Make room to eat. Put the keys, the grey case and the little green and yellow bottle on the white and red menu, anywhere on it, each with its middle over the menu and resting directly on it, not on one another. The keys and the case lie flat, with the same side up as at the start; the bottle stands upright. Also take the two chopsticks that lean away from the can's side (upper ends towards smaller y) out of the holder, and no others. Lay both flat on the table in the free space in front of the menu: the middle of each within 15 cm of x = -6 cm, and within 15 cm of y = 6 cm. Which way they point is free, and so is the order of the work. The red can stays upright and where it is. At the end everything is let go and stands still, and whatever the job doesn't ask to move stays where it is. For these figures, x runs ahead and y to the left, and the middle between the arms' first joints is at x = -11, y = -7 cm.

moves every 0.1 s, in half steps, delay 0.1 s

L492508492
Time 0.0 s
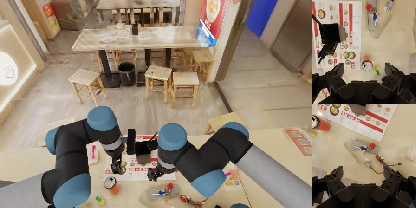C547 R507669303498600501592502539085 L460668318503600500505499400085

L469534473499496504500
L438570447498494508500
L409606428498490510500
L390634422497488512500
L383654427497486512500
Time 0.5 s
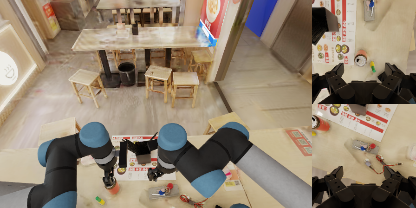C547 R507669303498600501592502539085 L449681308499600499509499400085

L389662438499488514500
L404654452501490513500
L425628467502492511500
L453584481501494506500
L477540493
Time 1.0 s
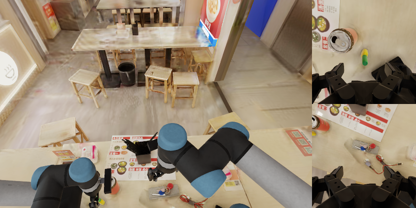C547 R507669303498600501592502539085 L428713296491600498518500402085

L492512498
L496506499
L496506499
L496504499
hold
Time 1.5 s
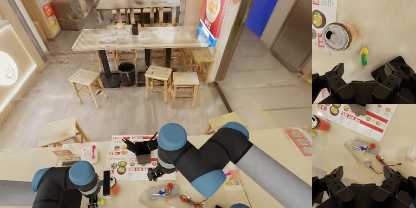C547 R507669303498600501592502539085 L426716296490600498518500402085

hold
hold
hold
L498512500500500500460
L496524499500500500460
L496532499500500500460
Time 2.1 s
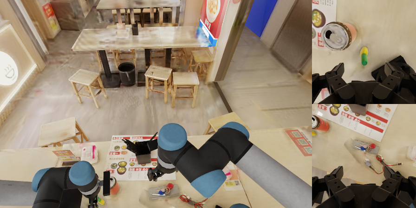C547 R507669303498600501592502539085 L426718296490599498518500402078

L496530499500500500472
L498530500500500500487
L496530499
L498530500
L496530499
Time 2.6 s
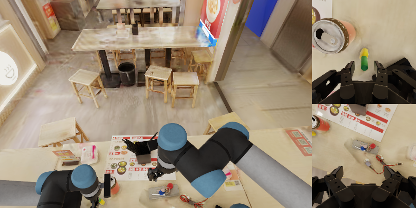C547 R507669303498600501592502539085 L425725295490599498518500402043

L498526500
L498522500
L500512500
L500506500
L500500500500500500460
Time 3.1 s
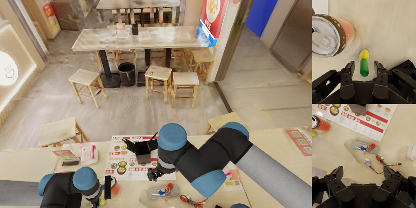C547 R507669303498600501592502539085 L424729295490599498518500402043

L500498500500500500460
L500496500500500500460
L500494500500500500473
L502492500500500500483
L502490500500500500483
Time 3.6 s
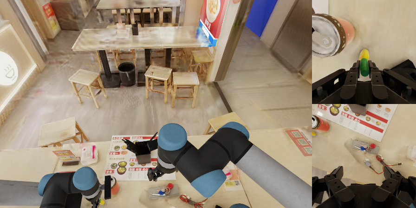C547 R507669303498600501592502539085 L424729295490599498518500402017

L495466515500500500483
L485442531
L474424552
L470426561
L469426567
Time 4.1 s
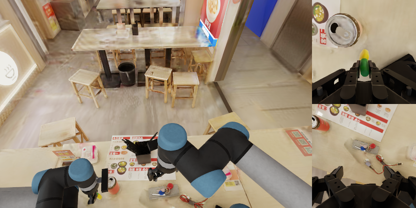C547 R507669303498600501592502539085 L421719301490599498518500402017

L468426569
L480452545
L491478521
hold
L502496502
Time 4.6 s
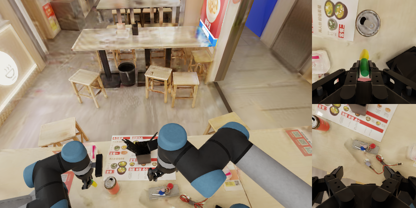C547 R507669303498600501592502539085 L416708311490599498518500402017

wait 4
L502500502500502500490
L510504510500510500490
L519510525500520498490
L527518537500532498490
L531524546500540498490
L531530552500546500490
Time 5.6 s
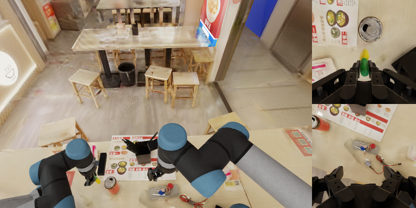C547 R507669303498600501592502539085 L420710316491600500504500400017

L530536556500548500490
L526540557500548502490
L522542556500548502490
L517542551500544502490
L513536544500538502490
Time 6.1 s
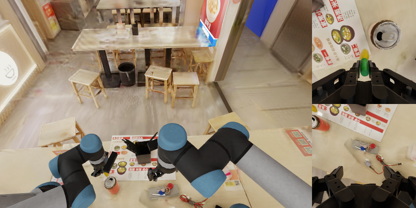C547 R507669303498600501592502539085 L427718329491600503467500406017

L509530533500530502490
L504520519500518502490
L502510509500508500490
hold
hold
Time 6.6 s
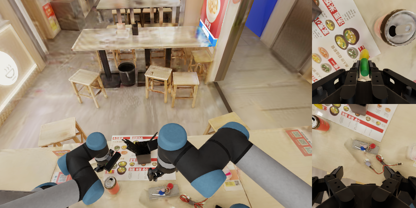C547 R507669303498600501592502539085 L429723335491599505451500413017

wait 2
L498512500
L498520500
L498526498
L498524498
L498520498
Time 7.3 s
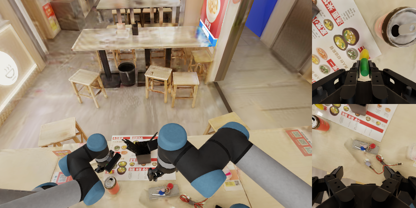C547 R507669303498600501592502539085 L428726335491599505451500413017

L500516500
L500508498
L500504498
L498500498500500500526
L498502498500500500526
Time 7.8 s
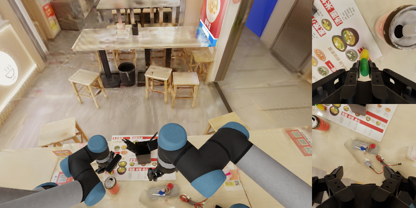C547 R507669303498600501592502539085 L428728335491599505451500413017

L498500498500500500526
L500500500500500500518
L504468499500500500506
L509436498
L525406491500494492500
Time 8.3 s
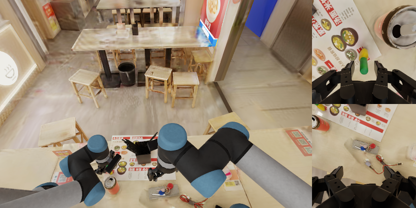C547 R507669303498600501592502539085 L428726335491599505451499413043

L538402488498488483500
L553398481496480472500
L560396481495476468500
L564394480493474466500
L564394480493476468500
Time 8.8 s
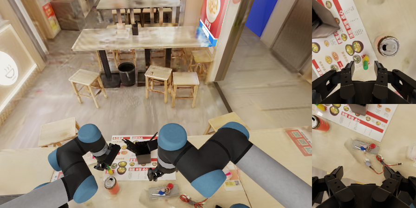C547 R507669303498600501592502539085 L438704331507600502463504407043

L562396479493476468500
L562394479493476468500
L540432486497484479500
L518468494498494491500
hold
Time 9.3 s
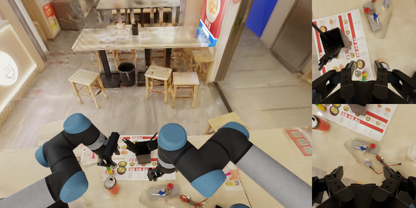C547 R507669303498600501592502539085 L450684327528596500480506402043

hold
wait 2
R500504502500498500500
R495516505500492502500
R490534510500484502500
R486552517501474504500
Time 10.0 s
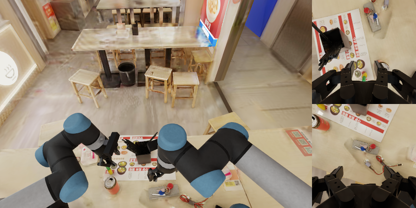C547 R506670304497600501591502542085 L450683327528596500480506402043

R483568521501468504500
R483582521503460507500
R483592519503456507500
R486600517504452509500
R489604514504450509500
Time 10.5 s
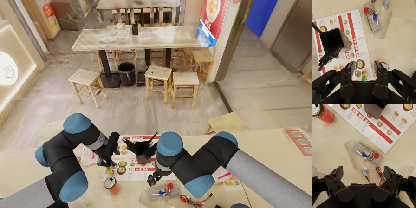C547 R503688308493600501575505566085 L450683327528596500480506402043

R494604509506448510500
R500602502506446508500
R503598497508448508500
R506592491508450508500
R509584488508452508500
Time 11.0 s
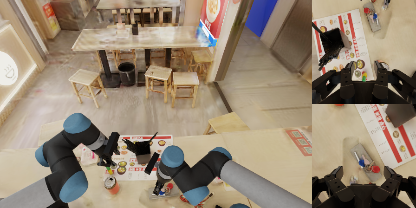C547 R502711308486599501541505591085 L450683327528596500480506402043

R509572486508456508500
R510560484507462506500
R509548486507470506500
R507534489505478503500
R504520493503486503500
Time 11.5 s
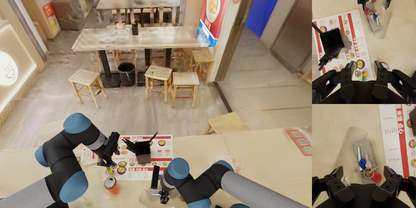C547 R505726305480598501511501599085 L450683327528596500480506402043

R500508498502494500500
hold
hold
hold
hold
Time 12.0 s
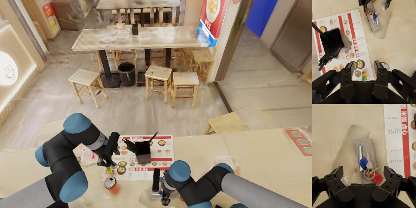C547 R505728304480598502507500600085 L450683327528596500480506402043

R498510502500498500462
R496522501500498500462
R494530499500498500465
R494530499500500500480
R494528499
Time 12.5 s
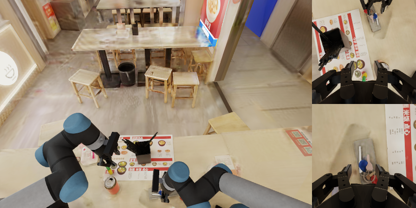C547 R504732304480598501506500600049 L450683327528596500480506402043

R494528499500498500500
R494526499
R496522499
R498512500
R500506500
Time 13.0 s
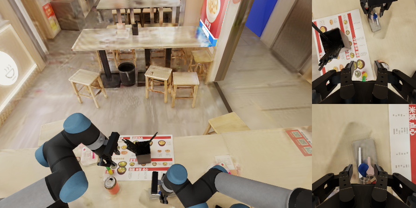C547 R503737304480598501506500600046 L450683327528596500480506402043

R500498500500500500460
R500496500500500500460
R500494500500500500460
R500494500500500500472
R500492502500500500479
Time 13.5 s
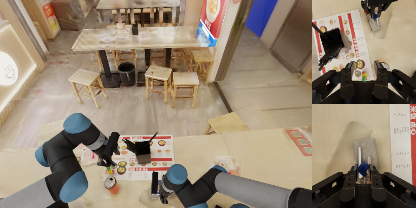C547 R503737304480598501505500600021 L450683327528596500480506402043

R500490502500500502479
R501476513500500502479
R501460523
R505450542
R509452553
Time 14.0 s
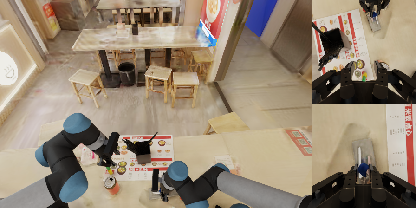C547 R504733306479598500505501600021 L450683327528596500480506402043

R507468541
R502484519
R499496504
R499496504
R500496502
R498496502
hold
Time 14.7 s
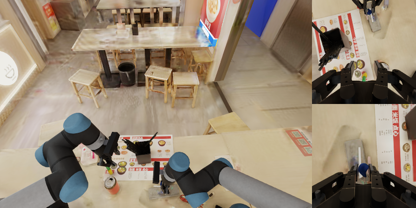C547 R505728312479598500505501600021 L450683327528596500480506402043

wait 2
R499500504
R501502515500492498490
R502502529501484496490
R504504546501474496490
R505506561501470496490
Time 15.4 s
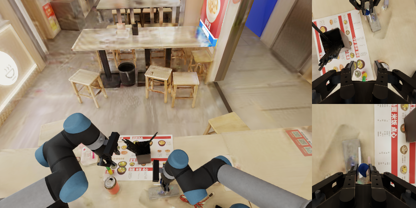C547 R505728315480598500499500600021 L450683327528596500480506402043

R509510572500464498490
R511512578500460498490
R517516582500456498490
R520518584498454498490
R524520585498454500490
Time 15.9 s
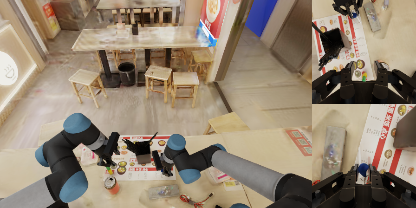C547 R507730332483598495469500595021 L450683327528596500480506402043

R527522582498456502490
R528524576498460502490
R526524565498464502490
R525520555498470502490
R520516539499478504490
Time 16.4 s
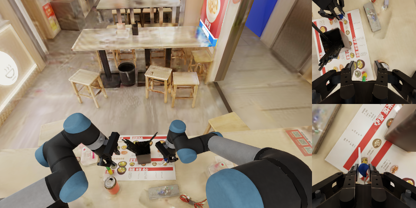C547 R513735349485598488440500580021 L450683327528596500480506402043

R513512525500486502490
R506506512
R503504505
hold
hold
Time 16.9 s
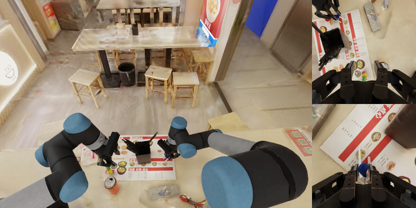C547 R515736354484598486433500574021 L450683327528596500480506402043

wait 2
R502510498
R500520498
R500526498
R500526500
R500520498
R500516498
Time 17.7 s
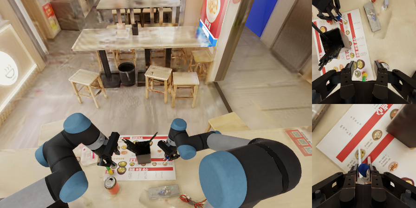C547 R515740354485598487433500574021 L450683327528596500480506402043

R500508498
R500504498
R500502498498500500521
R500502498498500500521
R500500498500500500521
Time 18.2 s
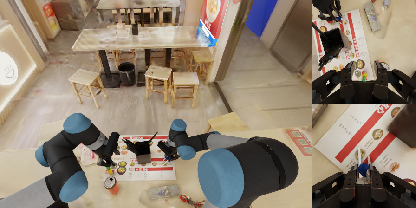C547 R515742354485598486433500574026 L450683327528596500480506402043

R500498500500500500512
R499470485500500500535
R496440472500500500534
R489420440500500500532
R484422416500500500519
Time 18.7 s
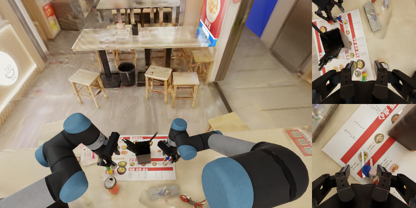C547 R515735350485598486433500574064 L450683327528596500480506402043

R486450435500500500506
R494478472
hold
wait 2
R497500495500504500500
R494500482500510500500
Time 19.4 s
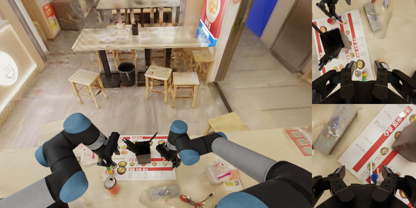C547 R513728341485598486433501575076 L450683327528596500480506402043

R490502463502518498500
R488506446502528498500
R487508431502536498500
R486510423500540498500
R488510417502542500500
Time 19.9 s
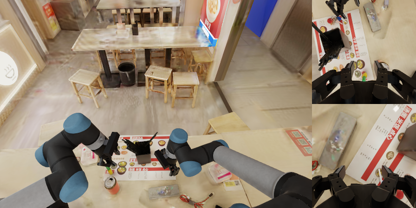C547 R511729331484598490449501586076 L450683327528596500480506402043

R490512416502544500500
R494512419502544502500
R496514425500540502500
R498512436500532502500
R499510451500524502500
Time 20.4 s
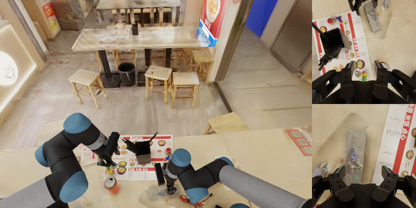C547 R509732313481598496480500598076 L450683327528596500480506402043

R501506469500516502500
R501502486500508502500
R501500496
hold
hold
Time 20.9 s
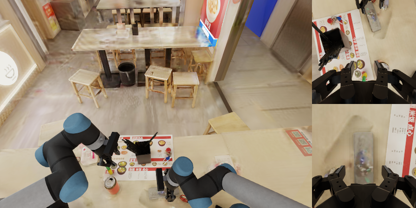C547 R509733307479598498490500599076 L450683327528596500480506402043

hold
R498510500
R496520499
R494528499
R494526499500498500500
R494526499
R494528499
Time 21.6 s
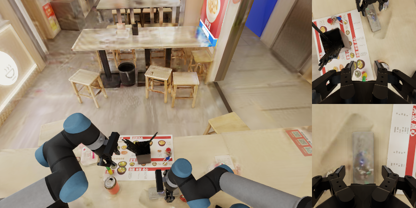C547 R508737308479598498489500599076 L450683327528596500480506402043

R494528499498498500500
R494528499
R497524497
R497522497
R498512498
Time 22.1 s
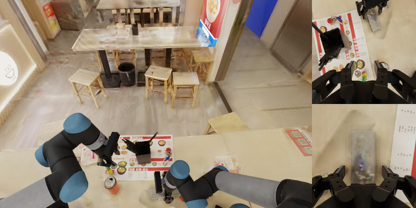C547 R507743307479598497488500599076 L450683327528596500480506402043

R498506500
R500498500500500498460
R500496500500500498460
R500494500500500500460
R500494500500500500460
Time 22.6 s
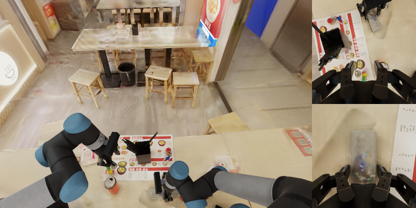C547 R507744307480598497488500599053 L450683327528596500480506402043

R500494500500500500460
R502494500502500500460
R499472506502498500460
R496450509
R486434536
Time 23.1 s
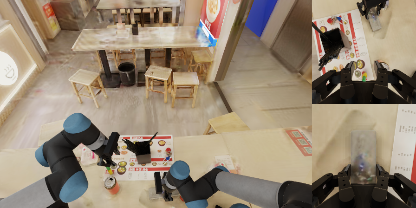C547 R507740307480598497488500599050 L450683327528596500480506402043

R481436559
R485460550
R493482523
hold
hold
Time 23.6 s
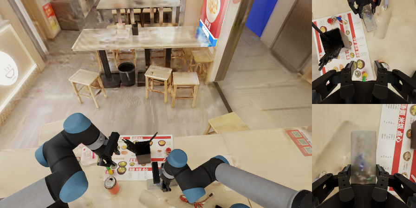C547 R504731315480598497487500599050 L450683327528596500480506402043

hold
R491502523500506500490
R476516572500516500490
R464536615500524500490
R470540608500522500490
R485524558500512500490
R496506516
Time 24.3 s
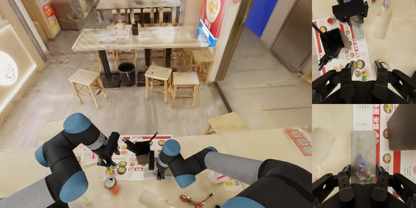C547 R499736332479598500500500600050 L450683327528596500480506402043

hold
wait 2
R502510500
R502520500
R502526500
R500524500
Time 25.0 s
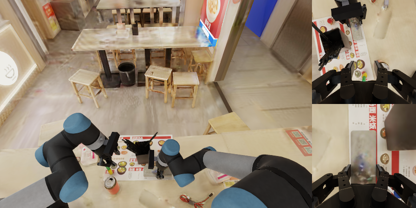C547 R499739333479598500501500600050 L450683327528596500480506402043

R500520500
R500516498
R502510498
R502506498
R500502498498500500522
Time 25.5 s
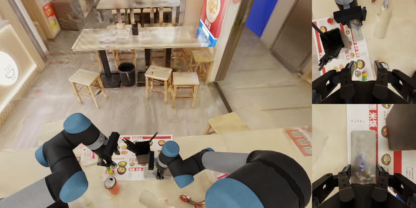C547 R499742333479598500501500600050 L450683327528596500480506402043

R500502498498500500522
R500502498500500500522
R500500500500500500515
R510462500500500500515
R518424500500500500513
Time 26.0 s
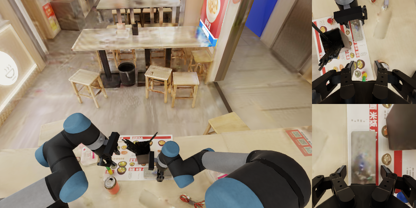C547 R499742333479598500501500600073 L450683327528596500480506402043

R555406502502500500511
R585416503
R610426504
R610428502
R610430502
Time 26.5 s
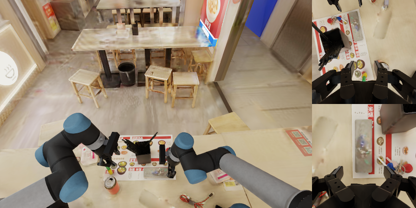C547 R515724333480598500501500600085 L450683327528596500480506402043

R611430500
R610430502
R610430502
R610428504
R610428502
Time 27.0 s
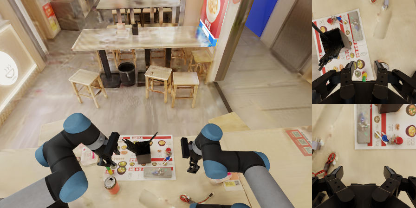C547 R540708333479598500501500600085 L450683327528596500480506402043

R571454504
R530480503
hold
hold
hold
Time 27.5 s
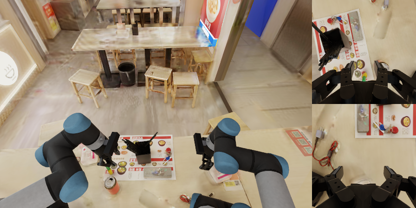C547 R552701333479598500501500600085 L450683327528596500480506402043

L509500506500498498500
L528500521499494494500
L556500543497490487500
L582504565496484481500
L598508585495482474500
L603516597494480472500
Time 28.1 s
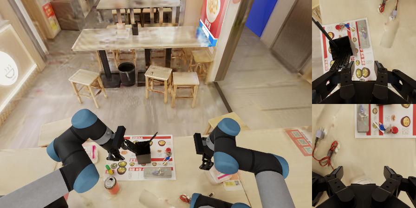C547 R552701333479598500501500600085 L461684335537593501487506401043

L602522605492480470500
L593528605492480472500
L578532600494482474500
L560532587495486476500
L544530567496488481500
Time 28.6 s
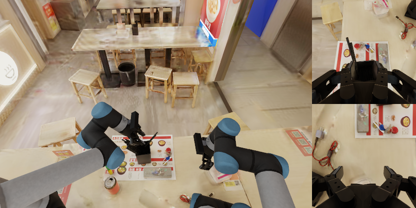C547 R552701333479598500501500600085 L482690358556583503503502400043

L525520543499492487500
L512508519
L503500507
hold
hold
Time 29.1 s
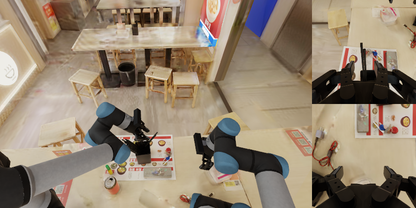C547 R552701333479598500501500600085 L486693365562579505508501400043

hold
L508508502498498500488
L514516501498498500488
L518520502500496500489
L518520502500496502500
L518522502500494502500
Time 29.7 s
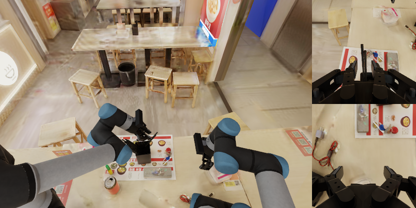C547 R552701333479598500501500600085 L489695366562579506509500400031

L518524502
L518524502500496500500
L516524500
L515520499
L513518499
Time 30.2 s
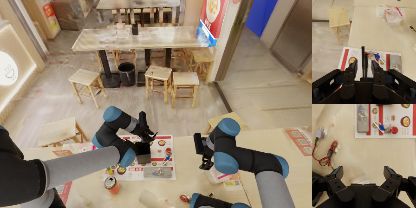C547 R552701333479598500501500600085 L493700366561579507512500401031

L506512499500498500469
L504506499500498500469
L500502500500500500470
L500502498500500500484
L500502498500500500490
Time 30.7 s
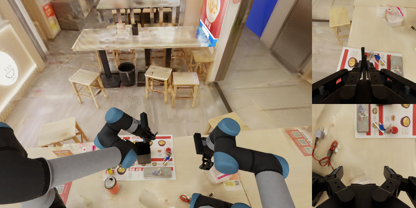C547 R552701333479598500501500600085 L494702367561579508513500401010

L500502498500500500491
L498502500500502500492
L498502500500500500491
hold
hold
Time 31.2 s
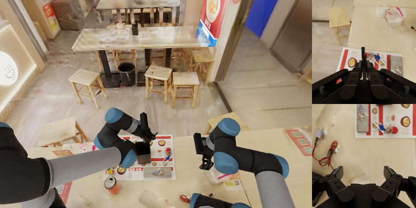C547 R552701333479598500501500600085 L494702366562578508513500401009

hold
hold
L510482500
L520464502
L536436504
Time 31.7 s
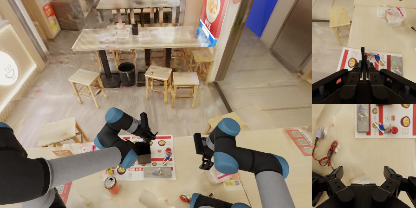C547 R552701333479598500501500600085 L495700367561579508513500401009

L544422506
L554402508
L557394509
L560388507
L560388507
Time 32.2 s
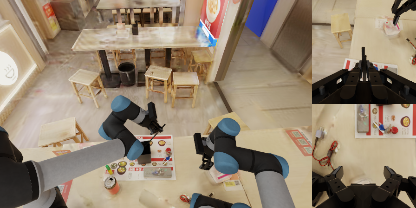C547 R552701333479598500501500600085 L505682368561579508513499401009

L557390494499500504492
L554390479496502507492
L540400439488502518492
L526412410480502526493
L512444429485500519491
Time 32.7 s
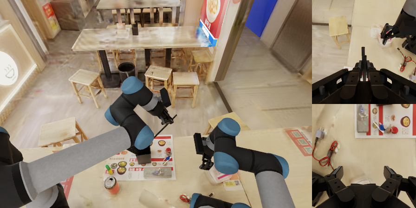C547 R552701333479598500501500600085 L517660362554584503513495401009

L507472471494500507491
L502492500500500498491
L502494500
L500494500
L500494502
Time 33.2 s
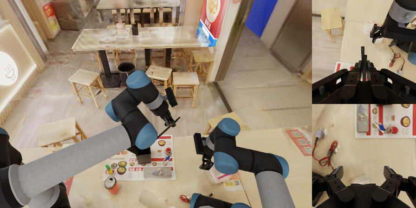C547 R552701333479598500501500600085 L518655356549587498513491401010

L500496502
hold
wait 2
L501522486495500503490
L500586445483500513490
L491670385466500525490
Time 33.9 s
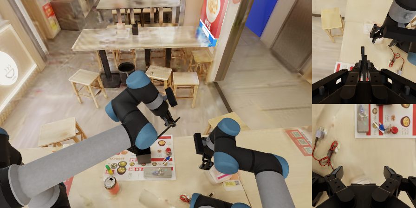C547 R552701333479598500501500600085 L518657354548588497513489401010

L469738329450498540490
L470668377465498529490
L444676356463496537492
L407694330459494546493
L415668350464494541492
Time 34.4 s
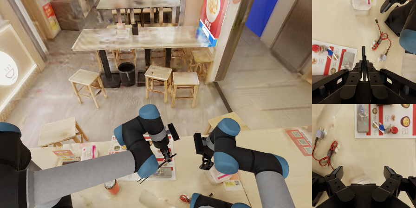C547 R552701333479598500501500600085 L510698324525592470521465409009

L398640362470494542491
L379626364471494545491
L349640343470492553491
L395582403482494535490
L450536456492498517490
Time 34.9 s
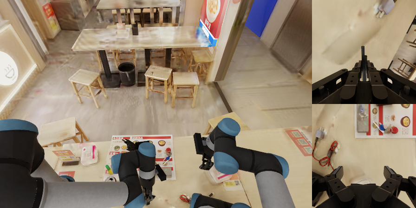C547 R552701333479598500501500600085 L483731290495585448541454421010

L487510487
L498502498
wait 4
L498514500
L498524500
L498522500
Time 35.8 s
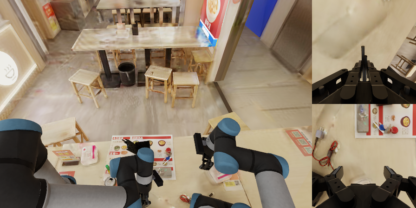C547 R552701333479598500501500600085 L479735287491584446544454422010

L498522500
L498526500
L498528500
L498522500
L498510500
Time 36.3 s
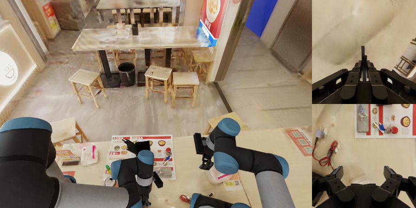C547 R552701333479598500501500600085 L479741287491584446544454422010

L498504500
L498500500500500500514
L500500500500500500512
L500500500500500500512
L500500500500500500505
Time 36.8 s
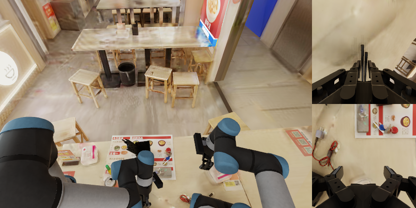C547 R552701333479598500501500600085 L479741287491584446544454422020

hold
L500498500
L501474515500500500540
L504448530500500500540
L506408536500500498540
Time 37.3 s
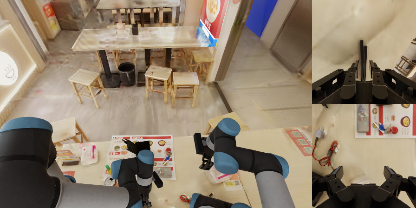C547 R552701333479598500501500600085 L479739288491583446544454423029

L508386530502500498540
L506370526502500498539
L506370526500500500527
L504416517500500500515
L502464509
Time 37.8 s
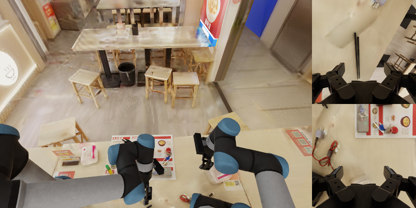C547 R552701333479598500501500600085 L480714294491584446544455422084

hold
hold
hold
hold
hold
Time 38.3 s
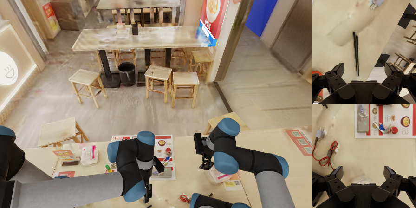C547 R552701333479598500501500600085 L480712295491584446544455422085

hold
hold
hold
hold
hold
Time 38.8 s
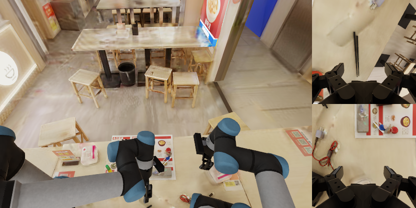C547 R552701333479598500501500600085 L480712295491584446544455422085

hold
hold
hold
hold
hold
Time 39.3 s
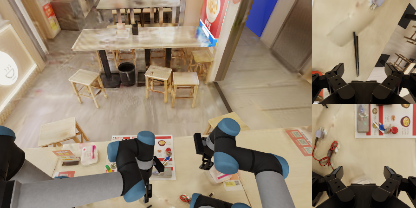C547 R552701333479598500501500600085 L480711295491584446544455422085

done
